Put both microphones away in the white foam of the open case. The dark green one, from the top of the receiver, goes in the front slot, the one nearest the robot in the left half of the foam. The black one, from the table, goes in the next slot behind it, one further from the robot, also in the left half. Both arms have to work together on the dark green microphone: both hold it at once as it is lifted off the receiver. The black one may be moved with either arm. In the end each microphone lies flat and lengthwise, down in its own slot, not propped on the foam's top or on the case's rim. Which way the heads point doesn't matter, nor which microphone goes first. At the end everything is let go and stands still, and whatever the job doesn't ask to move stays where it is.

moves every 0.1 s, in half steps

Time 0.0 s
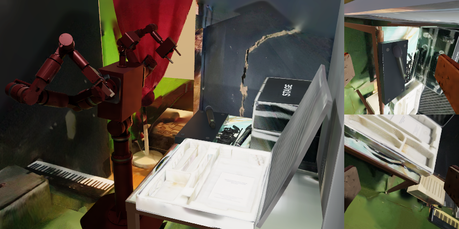C520 R434610606568569475501465406075e350603579 L512611834567570475567429478074e408589886 E500545

L502498499e501496497 B500500501
L503498497501498504500e503482490
L506496492501496508500e505462477
L513494487499494511500e507444464
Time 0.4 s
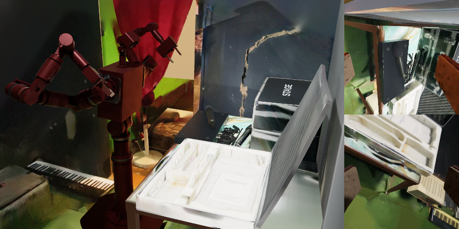C520 R434610606568569475501465406075e350603579 L513609833564573476570431481074e409583882 E500545

L519490481501492515500e515430451
L524488471503490516500e525416438
L531490462504490518500e536410426
L540494450504492518500e549406414
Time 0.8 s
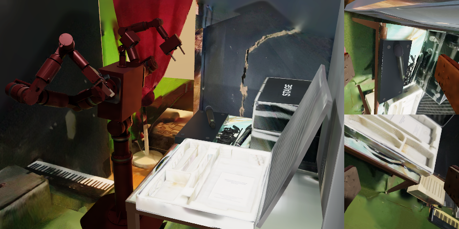C520 R434610606568569475501465406075e350603579 L518606827558579481578439485074e413567870 E500545

L546500438507492519500e561408401
L555508426509492520500e576412389
L561522412509494520500e590422380
L562540398509498520500e600438373
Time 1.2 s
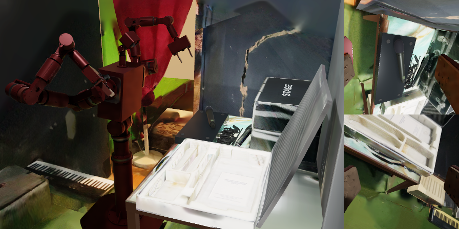C520 R434610606568569475501465406075e350603579 L531608807546588489587453487074e432547843 E500545

L560558386509502520500e607456368
L553576378510504522500e613474368
L543594371510506522500e615494368
L531610367508508523500e610512371
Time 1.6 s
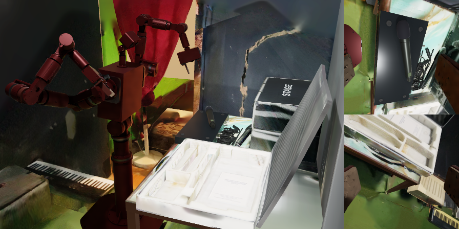C520 R434610606568569475501465406075e350603579 L542625778531595493593468481074e456543814 E500545

L514622368506510523500e602530378
L497630374504512524500e593542388
L481630382502512525500e582550400
L466626393502510525500e569556411
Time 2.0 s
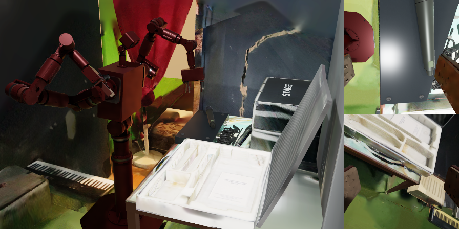C520 R434610606568569475501465406075e350603579 L540652750513599492595485473074e474552791 E500545

L456614409501508523500e554556424
L455598424500508519500e540550438
L459578442499506515500e531542454
L467556460499504511500e521530468
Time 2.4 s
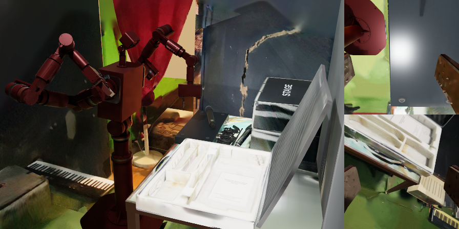C520 R434610606568569475501465406075e350603579 L531671734499600491595498468074e482561779 E500545

L482532479500504506500e511518482
L494512496e504506494
L501502504
L504500505
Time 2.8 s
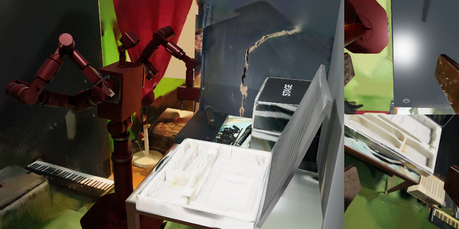C520 R434610606568569475501465406075e351603579 L528674732497600491594500467074e483563777 E500545

L504500505
L504500505
L501500504
hold
B505502505
B509504511
B514505515
B516507517
B517507518
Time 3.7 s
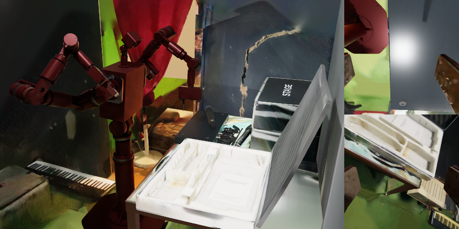C520 R440610606568569477503465406075e357603578 L532674734497600491595500469074e485563778 E500545

B517507518
B517507518
B517507518
B517508518
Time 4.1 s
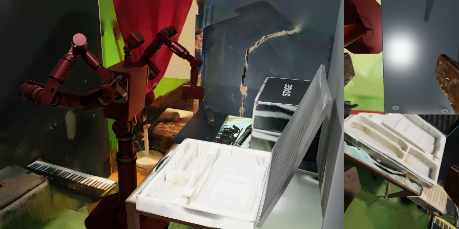C520 R450610607569569479507465406075e368603576 L537674739498600491596500472074e489563781 E500545

B517508518
B517508518
B517507518
B517507518
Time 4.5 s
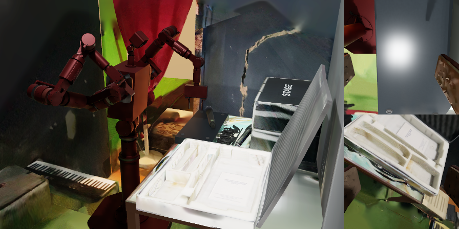C520 R458610609570569481509465407075e377603575 L541674743498600491597500475074e492563783 E500545

B517507518
B517508518
B517508518
B517508518
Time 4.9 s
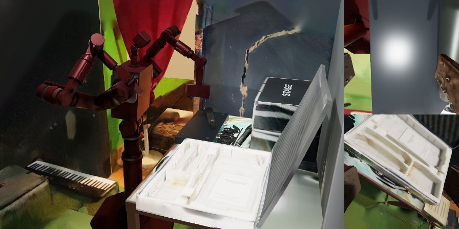C520 R468610611570569484513465407075e389603574 L546674748498600491598500479074e495563786 E500545

B517507519
B517507518
B517507518
B518507518
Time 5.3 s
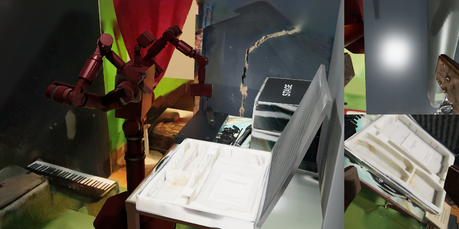C520 R478610613571569487516465408075e400603573 L550674753499600491598500483074e498563789 E500545

B518507518
B518507519
B517508518
B517508518
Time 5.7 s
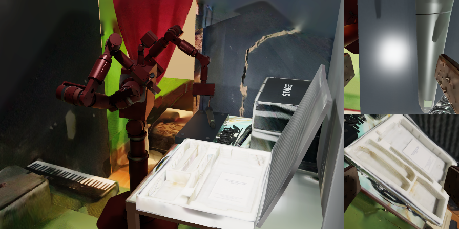C520 R487610615571569489520465408075e411603573 L555674758499600491599500486074e502563792 E500545

B517508518
B517507518
B517507518
B517507519
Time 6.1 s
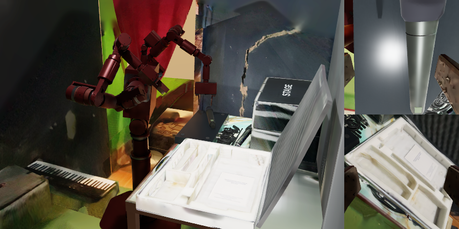C520 R496610618572569492523465409075e422603573 L559674763499600491599500490074e504563796 E500545

B517507519
B517507518
B517507518
B517507518
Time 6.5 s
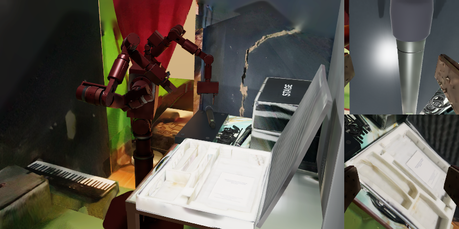C520 R505610621572569494526465410075e432603573 L563674768500600491600500493074e507563799 E500545

B517508518
B517508518
B513506513
B509504508
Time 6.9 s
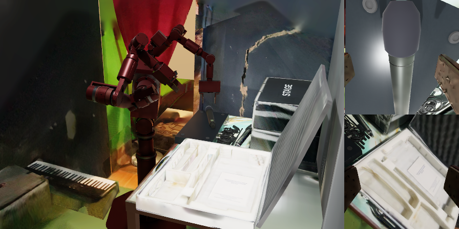C520 R514610624572569497529465411075e442603574 L566674773500600491600500497074e509563802 E500545

hold
hold
hold
hold
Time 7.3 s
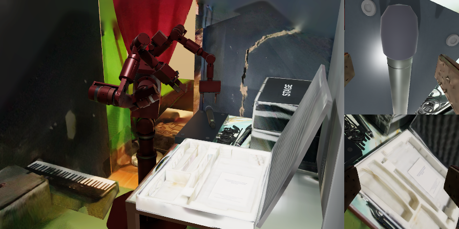C520 R515610625572569497530465411075e444603574 L567674774500600491600500497074e510563803 E496545

E352519
E352519
E400507
E470501
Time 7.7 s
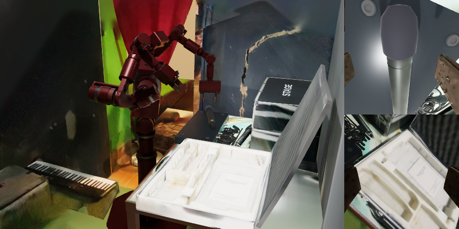C520 R515610625572569497530465411075e444602574 L567674774500600491600500497074e510563803 E471549

hold
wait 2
R501498502e501494502
R505494509498498504500e500480507
R513490518494494510500e500456516
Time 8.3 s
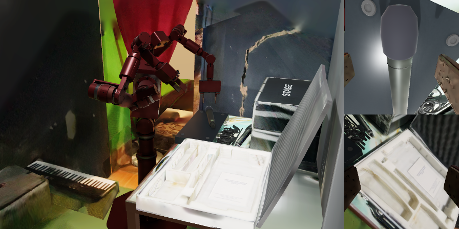C520 R516609626571571497531465412075e444599576 L567674774500600491600500497074e510563803 E471549

R522484529493490516500e503436524
R532482539492488518500e510420533
R543482549491486519500e523408542
R555484563490482522500e541398555
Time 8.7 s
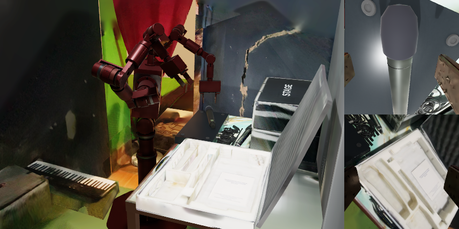C520 R524604636561580499546464418075e448581584 L567674774500600491600500497074e510563803 E471549

R571492577490480522500e560394567
R585504589488478523500e582394579
R598518603489474525500e605402591
R606538616489470525500e625418601
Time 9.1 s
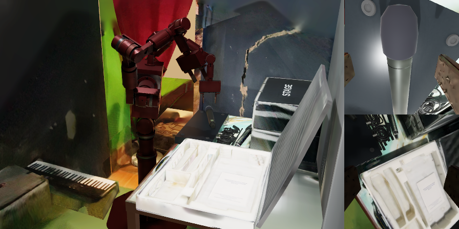C520 R543606656546589502566468432075e466560602 L567674774500600491600500497074e510563803 E470549

R607560630491468524500e640438610
R605580642494466525500e649462619
R597602652497464523500e652488624
R579620658498462520500e648514624
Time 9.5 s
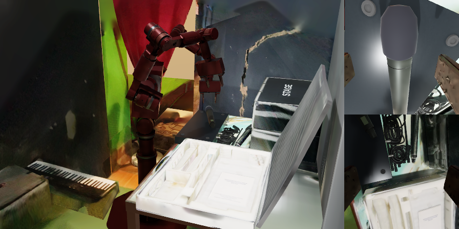C520 R563621684531595508584477451075e494553624 L567674774500600491600500497074e510563803 E470549

R560632660500462519500e640538624
R540640662504464519500e627556620
R520638656507466517500e607568614
R500632649508468514500e588574606
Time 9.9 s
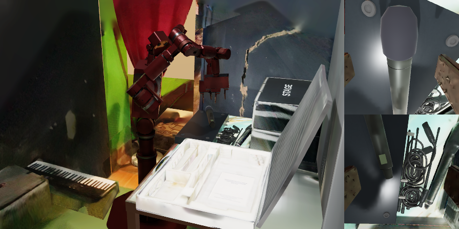C520 R573653722514597518597490480075e522565652 L567674774500600491600500497074e510563803 E470549

R484618635508472514500e569576594
R473600616509476511500e551570579
R472580593510480508500e536558560
R475558568506486506500e522544545
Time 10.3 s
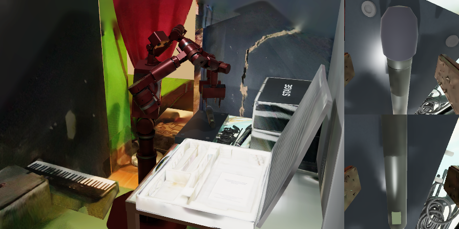C520 R568672745503597526600498496075e532578667 L567674774500600491600500497074e510563803 E470549

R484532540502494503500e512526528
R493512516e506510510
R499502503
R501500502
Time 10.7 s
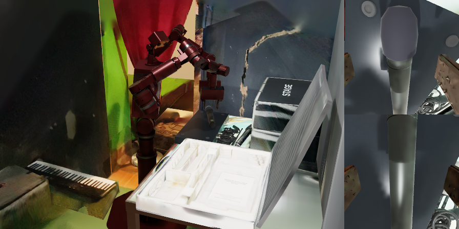C520 R567675749501596526600499498075e534581670 L567674774500600491600500497074e510563803 E470549

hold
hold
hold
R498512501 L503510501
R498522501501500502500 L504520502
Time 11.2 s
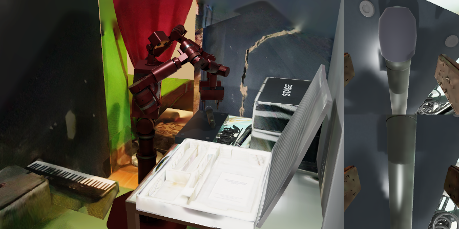C520 R567675749501596527600499498075e534581670 L567674774500600491600499497074e510564803 E470549

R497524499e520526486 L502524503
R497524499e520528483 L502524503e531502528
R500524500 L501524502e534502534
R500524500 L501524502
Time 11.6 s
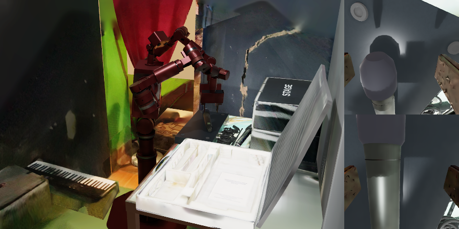C520 R566681749501596527600500498075e537586669 L568680775501600491600499497074e516565807 E470549

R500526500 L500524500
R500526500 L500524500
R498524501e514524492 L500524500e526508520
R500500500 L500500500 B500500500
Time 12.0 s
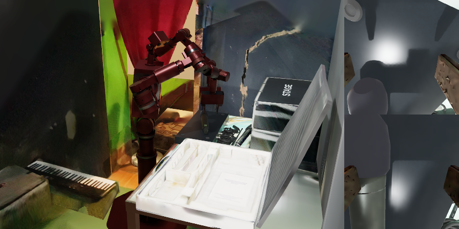C520 R567682749501596527600500498075e538587668 L567685775500600491600500497074e519566808 E470549

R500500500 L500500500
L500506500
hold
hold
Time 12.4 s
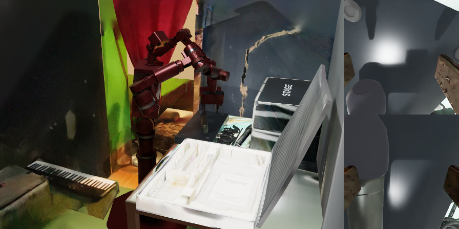C520 R567682749501596527600500498075e538587668 L568684775500600491600499497074e519566809 E470549

hold
R495492499501502502500 L497490499
R488484495 L493480500
R487488489 L489480493
R485492483 L486484485
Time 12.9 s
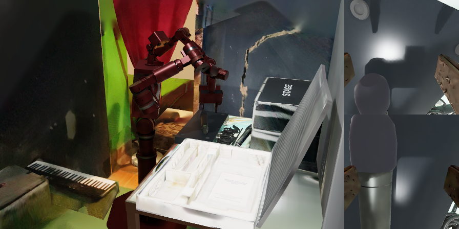C520 R564680747500596527600500498075e537585666 L566681774500600491600500497074e518564809 E470549

R486494480500502500500 L487490482e502494511
R489494481e502496471 L486492480500502500500e506496515
R489496481e503498470 L488492479
R488498479502502499500 L489494481
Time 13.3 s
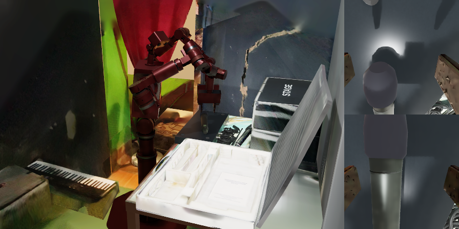C520 R560679743500596528600501496075e536583661 L563680770500600491600500497074e517563810 E470549

R486498480 L488496479500502500500
R490496478 L488496479e505500504
R490498478 L489494477e509500507
R491498477 L490496478
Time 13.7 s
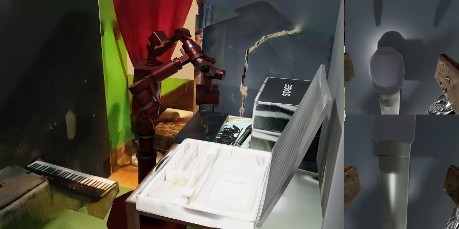C520 R558678738500596528600501496075e535580657 L560678765500600491600499496074e516563810 E470549

R495498487 L493498488
R497498490499502498500 L496498489500502500500
R494498485 L494498485e510504506
R494500485e504506479 L494500485e512504509
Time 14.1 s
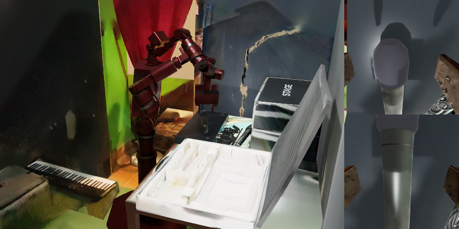C520 R557678736502596527600500495075e534578654 L559678762500600491600500495074e517563809 E470549

R496500486e507508480 L495500487
R495500487 L495498487
R496500489500502500500 L496498489
R497500490 L497500490e511504507
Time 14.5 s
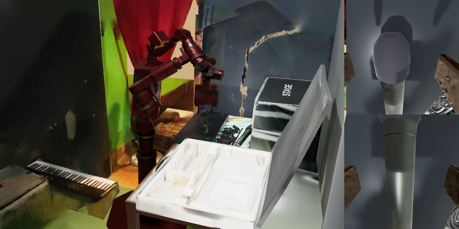C520 R555678733502596527600500494075e534578651 L558677759500600491600499495074e517564809 E470549

R497498490 L497500490e516506511
R498498492 L498500492500502500500
R498500492 L495500491
R498500492 L496498493
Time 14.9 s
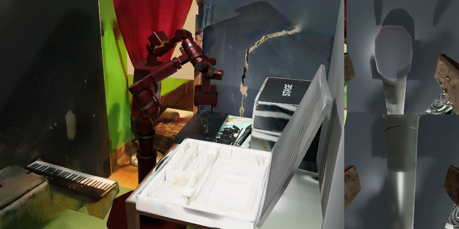C520 R555678731502596527600500494075e534578649 L557677758500600491600499494074e519565810 E470549

R499500494 L499498494
R499500494 L499500494e515506510
R498500497 L497500495e517506513
R498500497 L497500495
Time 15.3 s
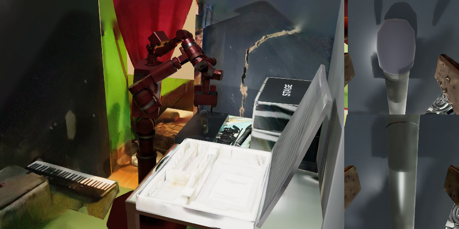C520 R554678730502596527600500494075e533577648 L557677756500600491600499494074e520565810 E470549

R500500496 L498500497
R500500496 L498500497
R497500495 L497500495
R497500495 L497500495501502502500e515506510
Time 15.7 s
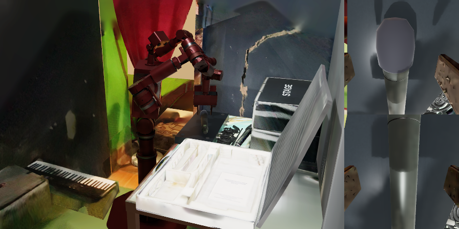C520 R554678729502596527600500494075e533577647 L556677755500600491600499494074e520565810 E470549

L498500497e517508513
R500500496 L501502497
R500500496 L500500496
R500500496500502500500 L497500495
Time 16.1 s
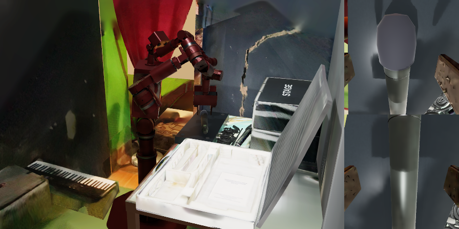C520 R554677728502596527600500493075e533577647 L556677755499600491600500493074e522566811 E470549

R498500497 L498500497
R498500497 L498500497e511504510
Le514504512
hold
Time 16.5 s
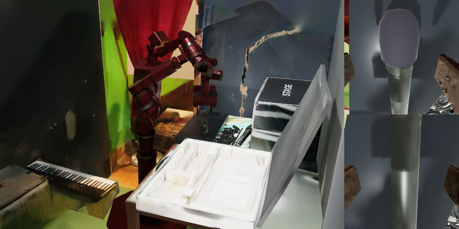C520 R553677728502596527600500493075e533576646 L555677754499600491600500493074e524567812 E470549

hold
hold
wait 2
L497500499e497498499
L491500496498502501500e494496497
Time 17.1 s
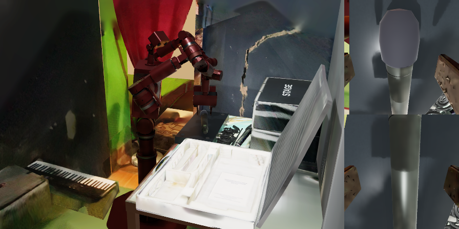C520 R553677728502596527600500493075e533576646 L555677753499600491600500493074e523567812 E470549

L482500492495506503500e487492494
L473502490494508506500e480490489
L471502489494506506500e475488485
L470502488491504505500e470486485
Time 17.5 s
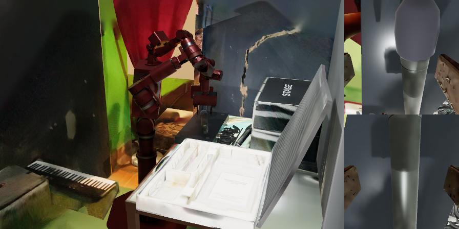C520 R553677728502596527600500493075e533576646 L549677751494599486599504487074e519565810 E470549

L474502487490504503500e468484484
L482500490488504500500e464486482
L490498492487502498500e461484481
L501496495488498495500e461488481
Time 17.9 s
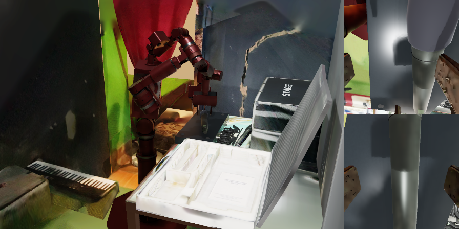C520 R553677728502596527600500493075e533576646 L546677749494597477599502484074e511562806 E470549

L512496500489496493500e461488481
L521494504489494490500e464490482
L527492507491492489500e465492484
L532490511493492488500e469494486
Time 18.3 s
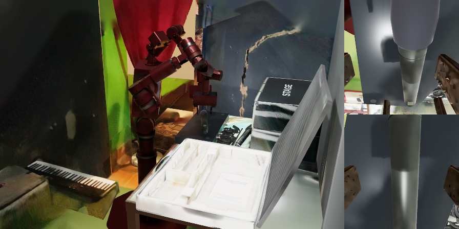C520 R553677728502596527600500493075e533576646 L551676750502595470599494488074e504560802 E470549

L531490514495492487500e472494488
L529490513496492489500e476496491
L522492510497494490500e483498491
L513496506499496494500e490498494
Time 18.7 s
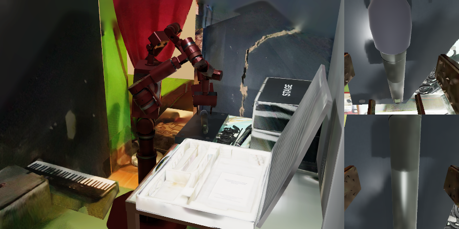C520 R553677728502596527600500493075e533576646 L556674753511594467599486493074e499559800 E470549

L506498503e496500498
hold
hold
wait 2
R503510498 L498512501
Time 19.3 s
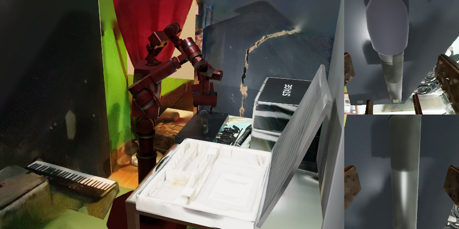C520 R554678728502596527600500493075e533577646 L557674753512594468599485493074e500559801 E470549

R508520498 L498524504498502501500
R506524499 L499526503e542502528
R502524499 L498526501e544502532
R500524500 L498528501
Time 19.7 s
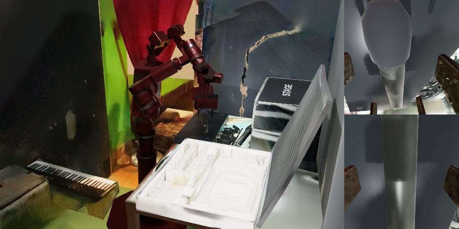C520 R555682727503596527600499493075e534579647 L557680754512594467599485492074e506560804 E470549

R500524500 L500528500
R500524500 L500528500
R500524500 L498528501e537512520
R500524500 L500526500e539512523
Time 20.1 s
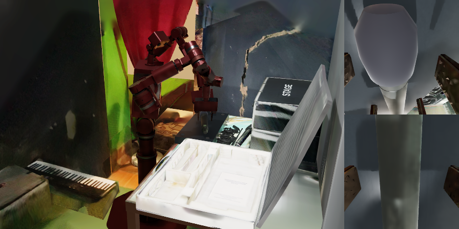C520 R555687727503596527600499493075e536581648 L557686754512594467599485493074e512562806 E470549

R499522498 L499526498
R499518498 L499522498
R498514501 L500518500
R498510501 L500512500
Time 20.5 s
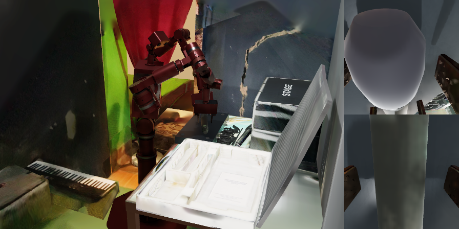C520 R555691727502596527600500493075e537583649 L557690754512594467599485492074e517564808 E470549

R500508500 L498508501e518506515
R500504500498500501460 L500504500500500500460e515504514
R500502500500498500460 L500502500500500500460
R500500500500498500460 L500500500500500500460
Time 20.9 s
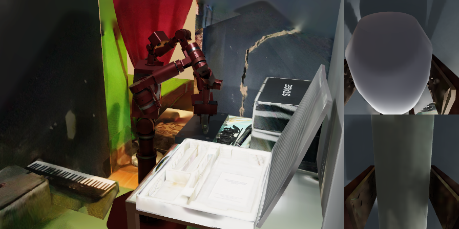C520 R555691727502596527600500493040e537583649 L557691754512594467599485493053e519565809 E470549

R500500500500500500460 L500500500500500500460
R500502500500500500461 L500500500500500500460
R500500500500500500461
R500488500 L500490500
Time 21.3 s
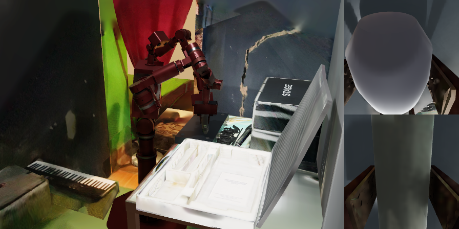C520 R555691727502596527600500493040e537583649 L557690754512594467599485493053e518564809 E470549

R500478500 L500478500
R500474500 L500472500
R502472499 L500472500
R500472500 L501472502e491486512
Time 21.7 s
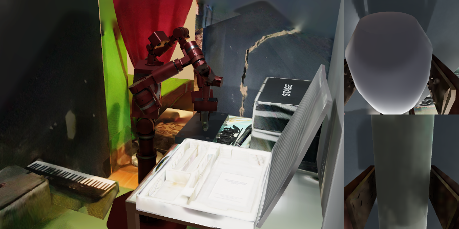C520 R554686727502596527600500493040e536581648 L556685754512594467599485493053e514562810 E470549

R500474500 L500472500e493488516
R500474500 L500472500
R500474500 L500474500
R502472499 L500474500
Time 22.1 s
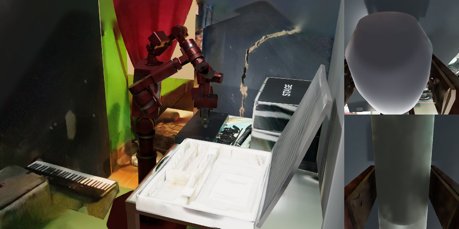C520 R554680727502596527600500493040e534578647 L556679754512594467599486493053e512559811 E470549

R502472499 L501472502
R500474500 L501472502
R500474500 L500474500e495490515
R503484501 L500484500500500500522e502494515
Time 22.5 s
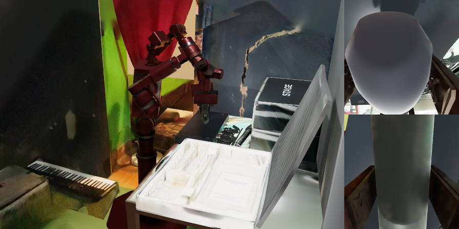C520 R554675727502596527600500493040e532576646 L556674754512594467599485493058e509557813 E470549

R501496502 L500496500500502500522
L500500500500500500512
hold
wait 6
L502478499e488494500
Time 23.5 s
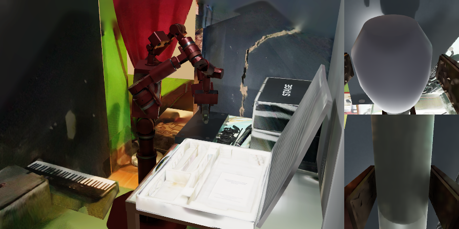C520 R555675727502596527600500493040e532576645 L556673754511594467599486493075e508556814 E470549

L503430498e462478506
L502398499e442468511
L499416503e451474508
L499464503e477490504
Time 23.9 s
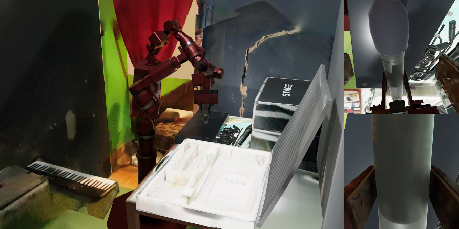C520 R555675727502596527600500493040e532576645 L557656753512594467599485493075e499551815 E470549

L500492500
hold
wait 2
R500500496e501502495
R499496487501500502490e500506481
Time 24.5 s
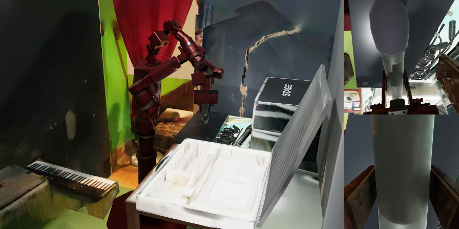C520 R554674726502596527600500493040e532576644 L556656753512594467599485493075e499551815 E470549

R500492477503500505490e502510464
R499490463506500506490e502516448
R499488452506502506490e499520431
R500488442506502506490e496528419
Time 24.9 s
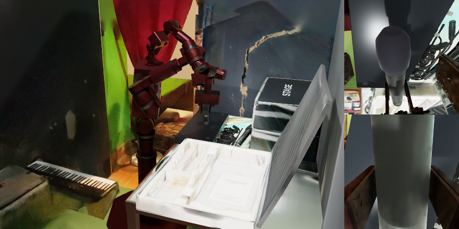C520 R554672717498595530600504493040e532580631 L556656753512594467599485493075e499551815 E470549

R500486433508500505490e489534407
R495486421510500506490e481540397
R495488412510502506490e470546390
R494492404509504504490e460552389
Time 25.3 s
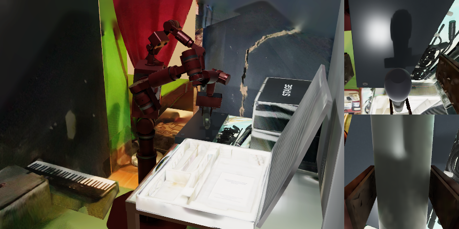C520 R554669700495593537599508493040e527589610 L556656753512594467599485493075e499551815 E470549

R491494398508506502490e447556390
R486498394507506500490e434558392
R482502387506506499490e421560398
R479506385505510497490e409562405
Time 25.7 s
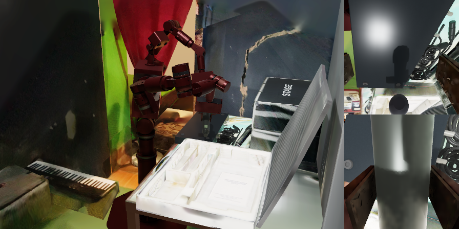C520 R550669676497591541599508490040e512601588 L556656753512594467599485493075e499551815 E470549

R473510383502512496490e398560416
R466516383500512496490e391556429
R458518385497512495490e387552441
R453520388494514497490e383546455
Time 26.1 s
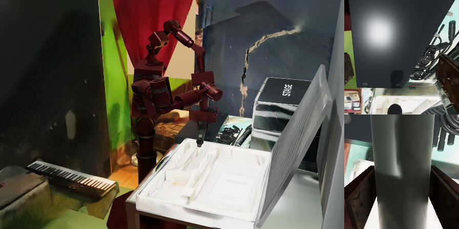C520 R542673651503592540598505481040e489613573 L556656753512594467599485493075e499551815 E470549

R449520393492514498490e386540467
R447520401492514498490e387534478
R445520410490514499490e393528488
R444518421488514500490e403522497
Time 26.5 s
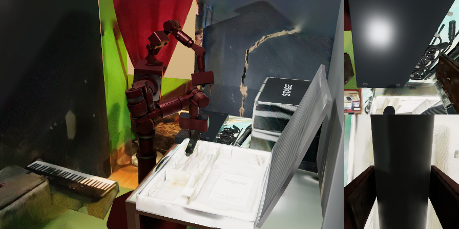C520 R530677631508594533596502471040e466620569 L556656753512594467599485493075e499551815 E470549

R446514432490512499490e413518502
R452512442491510501490e424512505
R459510454492510502490e444506507
R470506469494506501490e459504505
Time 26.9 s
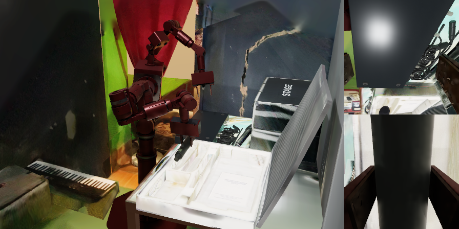C520 R521679619510596526593500465040e451623569 L556656753512594467599485493075e499551815 E470549

R483504482e477502504
R494502494e492500502
hold
hold
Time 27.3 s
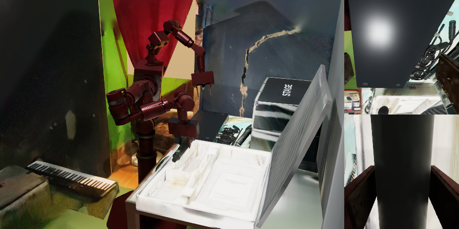C520 R519680618510596525593500464040e449623570 L556656753512594467599485493075e499551815 E470549

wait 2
R500510500
R503520498
R502524496
R499524498499502503490
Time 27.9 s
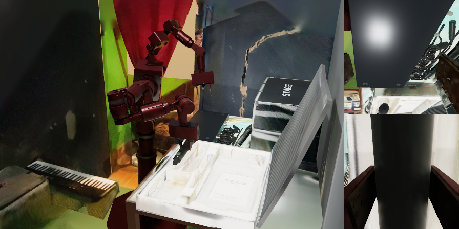C520 R520684618510596525593500464040e448623570 L556656753512594467599485493075e499551815 E470549

R500522500
R500522500
R500524500
R500524500
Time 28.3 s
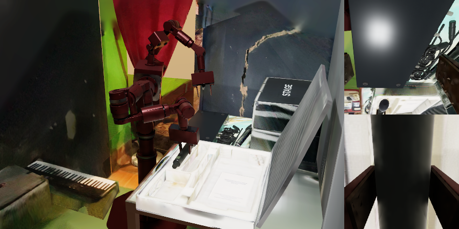C520 R520689618509597525593501463040e448622570 L556656753512594467599485493075e499551815 E470549

R500524500
R500524500e497510499
R500522500e497512499
R501518502
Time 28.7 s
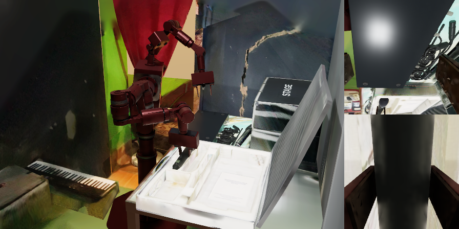C520 R519694618509597525593501463040e448623570 L556656753512594467599485493075e499551815 E470549

R500516500
R500514500
R500510500
R500506500
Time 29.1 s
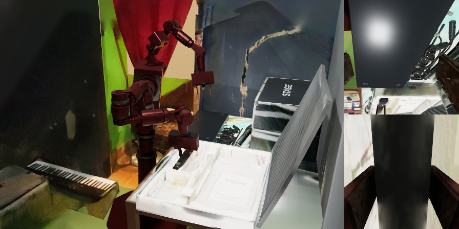C520 R519696618509597525593501463040e448623570 L556656753512594467599485493075e499551815 E470549

R500502500499500498514
R500500500499500498508
hold
hold
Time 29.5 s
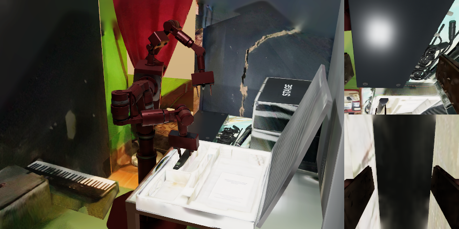C520 R519697618509596525593500464049e448623570 L556656753512594467599485493075e499551815 E470549

hold
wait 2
R500488500
R500478500
R500474500
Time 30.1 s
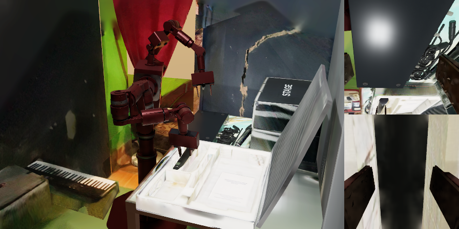C520 R520694618510597524593500464048e448623570 L556656753512594467599485493075e499551815 E470549

R500472500
R500474500
R500474500
R500474500
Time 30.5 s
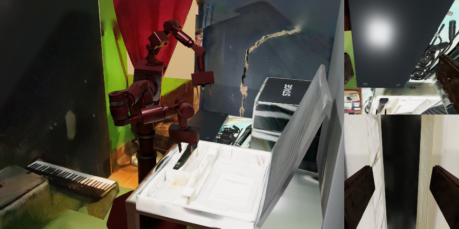C520 R520688618510597524593500463048e448624570 L556656753512594467599485493075e499551815 E470549

R502474499e508514498
R500474500e510514497
R503470501
R500472500
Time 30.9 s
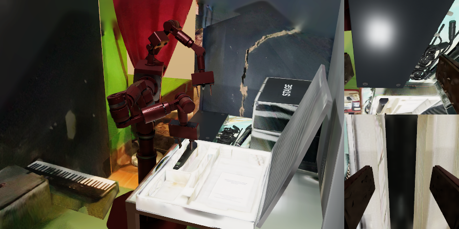C520 R520682618510597524593500463048e450626570 L556656753512594467599485493075e499551815 E470549

R500474500
R500486500
hold
hold
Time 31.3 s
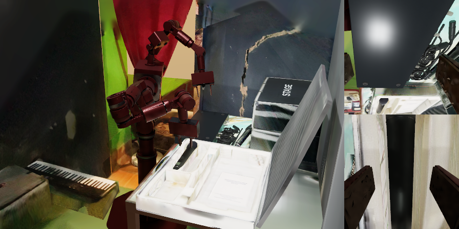C520 R520679618510596524593499463048e451626569 L556656753512594467599485493075e499551815 E470549

hold
R503500501e506498499
R511498503501500502500e517492497
R523498507e532486495
R532500511500500504500e545482494
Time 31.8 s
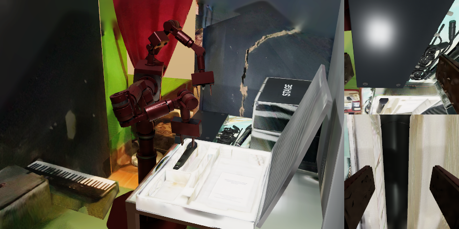C520 R522679618510596524593500463048e453624569 L556656753512594467599485493075e499551815 E470549

R541500515499500505500e561476494
R552500521499502505500e572470497
R559500525499502505500e583466502
R565502531497502506500e593460508
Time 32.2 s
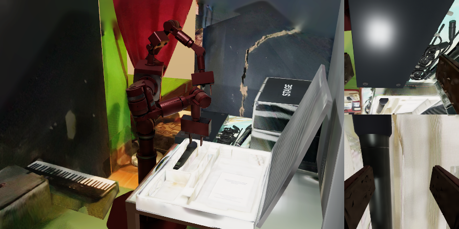C520 R535679623505597523592505461048e471617569 L556656753512594467599485493075e499551815 E470549

R572504536495504508500e602458516
R576506541492504507500e609456526
R580510548491504505500e611454539
R583512553489504504500e614454551
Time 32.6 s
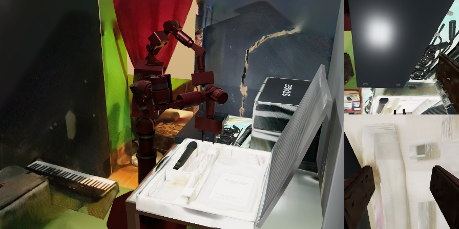C520 R552680632501598518590506457048e494607576 L556656753512594467599485493075e499551815 E470549

R583514558488506503500e614454563
R584516564487506501500e609454575
R585516568486506499500e606456589
R583516574484504496500e598460600
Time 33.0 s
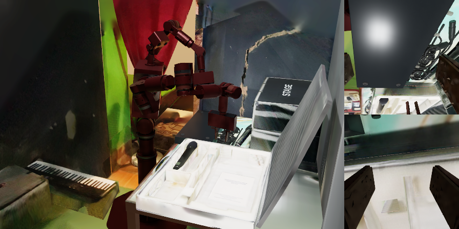C520 R570684646502600507587502451048e517598593 L556656753512594467599485493075e499551815 E470549

R581516578482504492500e589464608
R579514583484504489500e579470614
R577512587486504488500e567474618
R572510590486502485500e556478622
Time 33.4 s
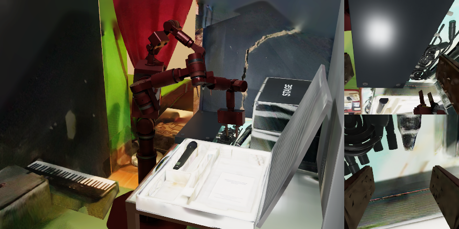C520 R586686661510599497585490448048e532592614 L556656753512594467599485493075e499551815 E470549

R564508592487500482500e544482622
R559504593489500481500e532486618
R554500596492498482500e523490614
R545498592493496483500e516494606
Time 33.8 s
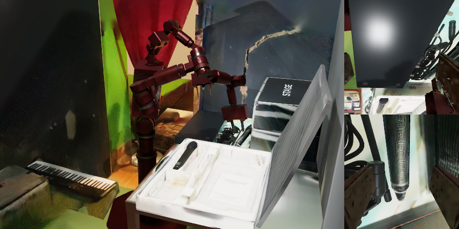C520 R600687684525596488581473449048e540589642 L556656753512594467599485493075e499551815 E470549

R537498587494496482500e508498595
R530496582495496484500e503498584
R523494570497496488500e498500571
R517496557498496489500e498500555
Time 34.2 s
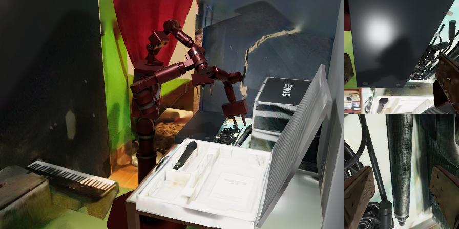C520 R606686699534593487579464451048e541588658 L556656753512594467599485493075e499551815 E470549

R511496542499498491500e496500540
R505498525e497500523
R503498510e500500507
hold
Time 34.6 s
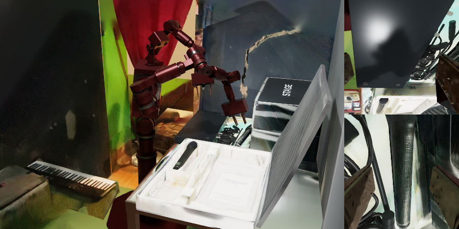C520 R608686704538592487578461452048e540589663 L556656753512594467599485493075e499551815 E470549

hold
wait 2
R505510497500498500500
R511520496502496499500
R511524496
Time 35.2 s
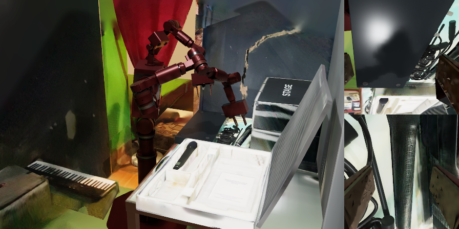C520 R609689705538592488579461453048e541591662 L556656753512594467599485493075e499551815 E470549

R510524497501498502500
R511524498e514530489
R511526498e514530489
R510526497
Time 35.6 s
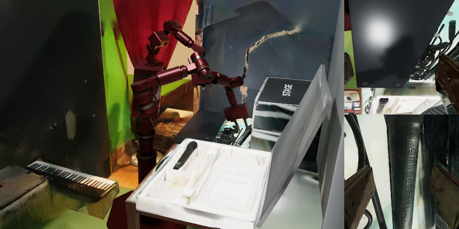C520 R611694704538592489580462453048e544596661 L556656753512594467599485493075e499551815 E470549

R510524497
R510522497
R508522498
R506518499
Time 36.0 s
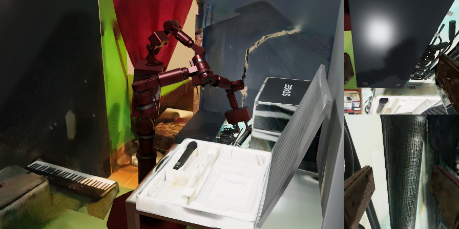C520 R613699703537592489580462453048e545600661 L556656753512594467599485493075e499551815 E470549

R506516499
R506514499e507522491
R506514499e508522490
R503512498
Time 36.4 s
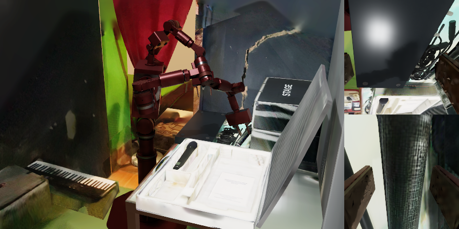C520 R614702703538592489580462453048e546604660 L556656753512594467599485493075e499551815 E470549

R503508498
R503506501
R503504501
R502504499500498500489
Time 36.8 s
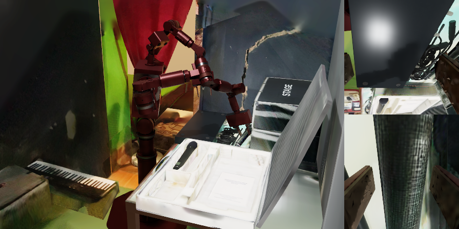C520 R615703702537592489580462453045e547605660 L556656753512594467599485493075e499551815 E470549

R500506500500498500489
R500504500500500500460
R498500501500500500461e503510494
R500500500500500500464e503508494
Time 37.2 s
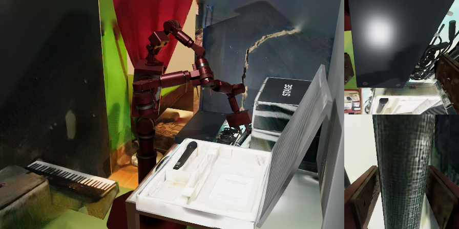C520 R615703703538592489580462454037e547606660 L556656753512594467599485493075e499551815 E470549

R500502500500500500464
R500500500500500500464
R498492501500496500490
R497486502500490500490
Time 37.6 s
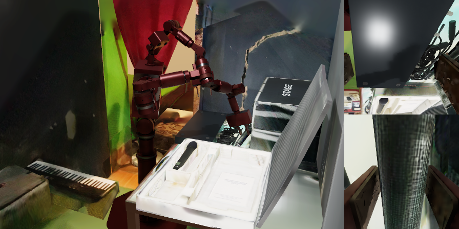C520 R615703702538592489580461455037e547606659 L556656753512594467599485493075e499551815 E470549

R497484502500488500490
R498482501500490500490
R498482501500488500490
R499482503500488500490
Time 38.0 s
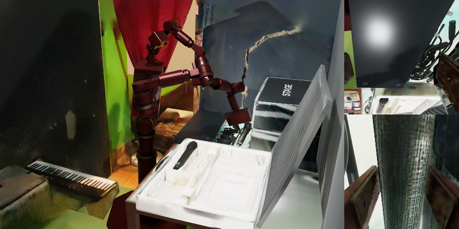C520 R614700703538592493585462464037e546603656 L556656753512594467599485493075e499551815 E470549

R501478502
R501476502e499496487
R500474500e497496488
R500474500
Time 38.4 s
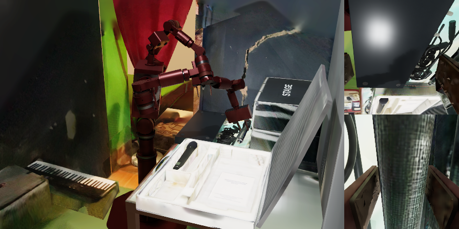C520 R613695703538592494586462465037e546601654 L556656753512594467599485493075e499551815 E470549

R501474502
R501474502
R498474501
R495474503
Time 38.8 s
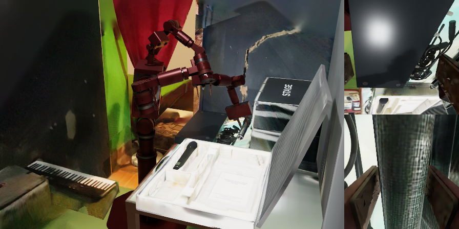C520 R613690703538592494586462465037e545598654 L556656753512594467599485493075e499551815 E470549

R493474504
R493474504
R489478504
R487480505
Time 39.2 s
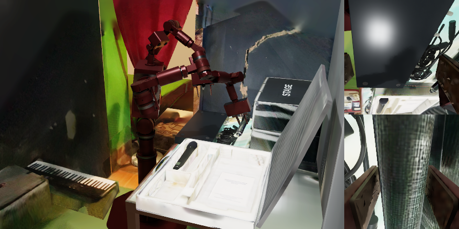C520 R611685704538592494586462465037e543595654 L556656753512594467599485493075e499551815 E470549

R485480506
R485480506
R486480508
R486480508
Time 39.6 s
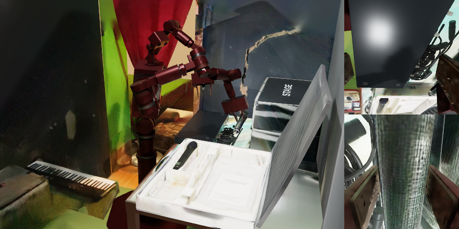C520 R607681705538592494586462465037e542591653 L556656753512594467599485493075e499551815 E470549

R491488505
R498496501
hold
hold
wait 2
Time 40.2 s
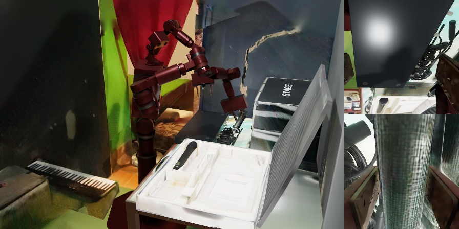C520 R606680706538592494586462465037e541590653 L556656753512594467599485493075e499551815 E470549

hold
R500500496e499500494
R494502482501500502490e500500481
R487504461501502506490e500504461
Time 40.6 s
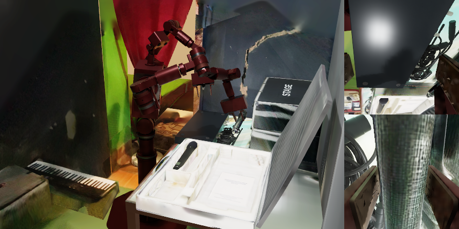C520 R605681703537593494586464465037e541591649 L556656753512594467599485493075e499551815 E470549

R480506442502502511490e499508443
R473506427502502515490e497510428
R467506417503504517490e491514415
R458506409506502518490e485518400
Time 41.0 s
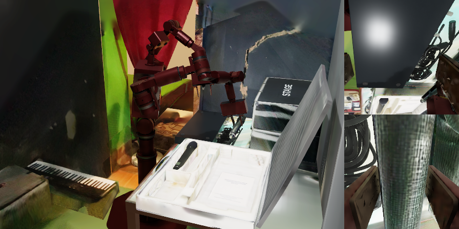C520 R599682687526597496589475463037e540593633 L556656753512594467599485493075e499551815 E470549

R448504400507502517490e474522390
R443502395507502517490e464526384
R437498393507500517490e453530384
R432496392509500516490e441532384
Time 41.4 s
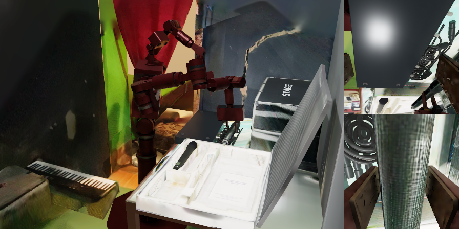C520 R587682667514599500592487462037e533598611 L556656753512594467599485493075e499551815 E470549

R425494393510500513490e429534387
R420492396508500509490e418536393
R420492399507500508490e408538403
R418492404507500505490e403538413
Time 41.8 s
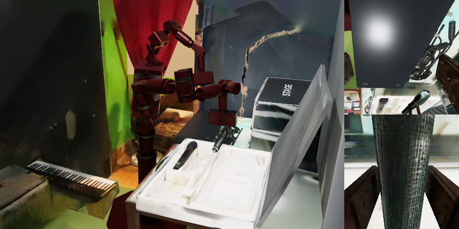C520 R568680643506600507593497463037e514606587 L556656754512594467599485493075e499551815 E470549

R414492409506498503490e397536424
R415494415e398534437
R421496424501502502490e402530451
R425496435e408526461
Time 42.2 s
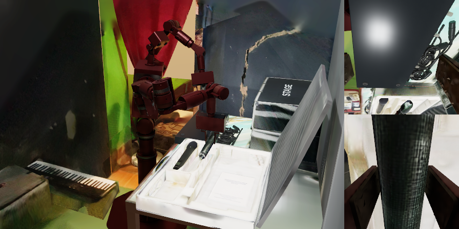C520 R550679625504599509593500464037e492613574 L556656754512594467599485493075e499551815 E470549

R430496444e414524472
R438498453e425520479
R450500462e439516487
R464498475e458510492
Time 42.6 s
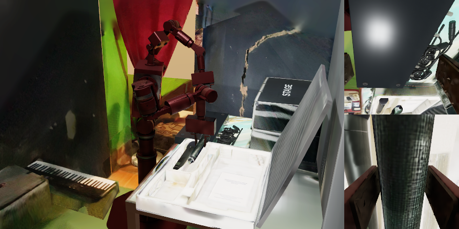C520 R537679616504599509593500464037e477618569 L556656753512594467599485493075e499551815 E470549

R480498486e479506496
R494500494e495502499
hold
hold
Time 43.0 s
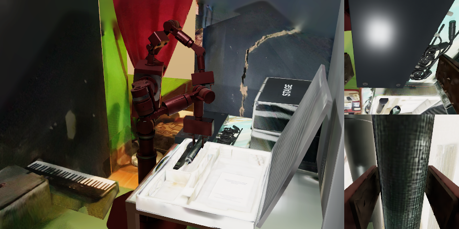C520 R535679615503600509593500464037e475618569 L556656753512594467599485493075e499551815 E470549

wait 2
R505508497498500501490
R510516494
R510520494
R509524495
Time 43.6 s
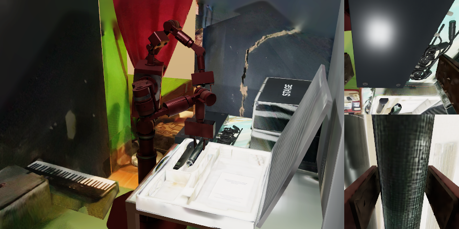C520 R537682614503600509593500464037e475619569 L556656753512594467599485493075e499551815 E470549

R503524498
R500524500
R500524500
R500524500
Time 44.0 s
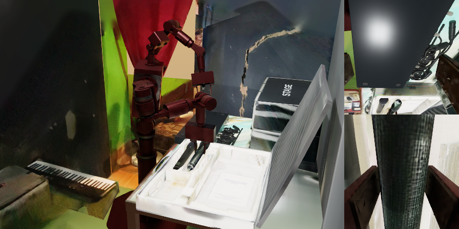C520 R537688614503600509593500464037e475619569 L556656753512594467599485493075e499551815 E470549

R500524500
R500524500
R500524500
R500522500
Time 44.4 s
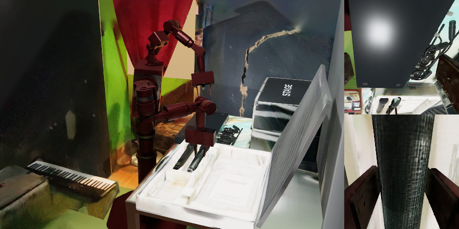C520 R538693614503600509593500464037e475620569 L556656753512594467599485493075e499551815 E470549

R499518498
R499516498
R500512500
R500506500
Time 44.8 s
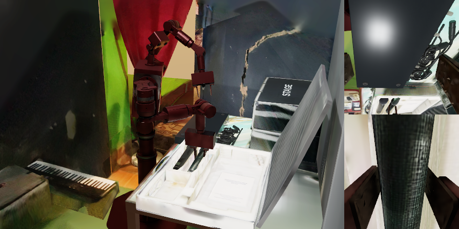C520 R537696614503600509593500464037e475620569 L556656753512594467599485493075e499551815 E470549

R500502500498500501514
R500502500498500501508
hold
hold
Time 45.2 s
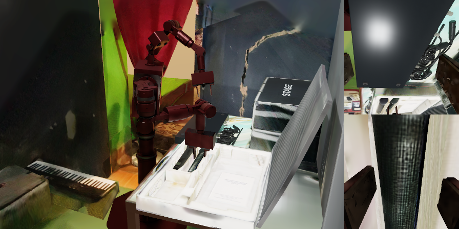C520 R537696614502600508593501464046e475620569 L556656753512594467599485493075e499551815 E470549

hold
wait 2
R500488500
R500476500
R501472502
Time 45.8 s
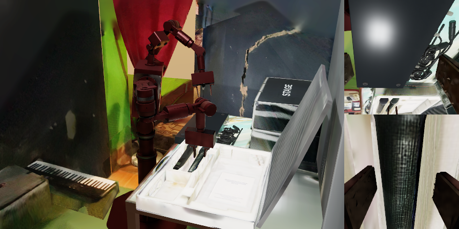C520 R537693613503600507593500464045e475620569 L556656753512594467599485493075e499551815 E470549

R501472502
R500474500
R500474500
R500472500
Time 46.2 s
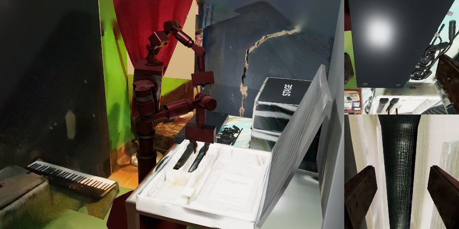C520 R538687613503600507593500464044e476619569 L556656753512594467599485493075e499551815 E470549

R501472502
R501474502500500500530
R500474500500500500530
R500472500500500500505e498486501
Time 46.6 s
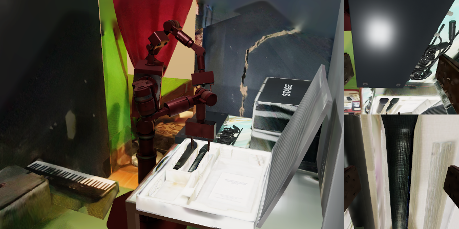C520 R538682613503600507593500464074e476618569 L556656753512594467599485493075e499551815 E470549

R501472502e499486503
R503482501
hold
hold
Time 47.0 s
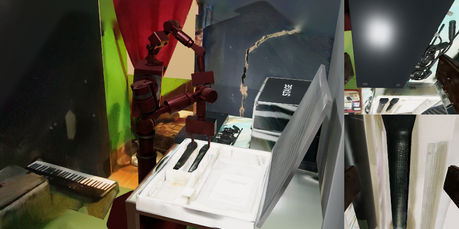C520 R538679613503600507593500464074e477617570 L556656753512594467599485493075e499551815 E470549

hold
hold
hold
hold
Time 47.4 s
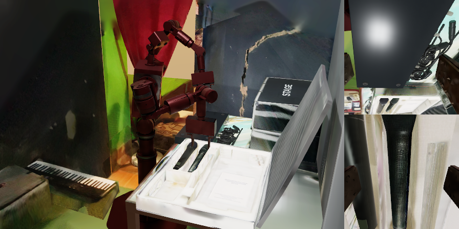C520 R538679613503600507593500464074e477616570 L556656753512594467599485493075e499551815 E470549

hold
hold
hold
hold
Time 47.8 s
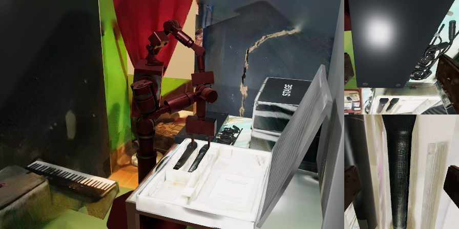C520 R538679613503600507593500464074e477616570 L556656753512594467599485493075e499551815 E470549

hold
hold
hold
hold
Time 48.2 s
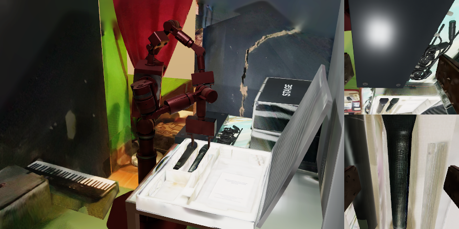C520 R538679613503600507593500464074e477616570 L556656753512594467599485493075e499551815 E470549

done
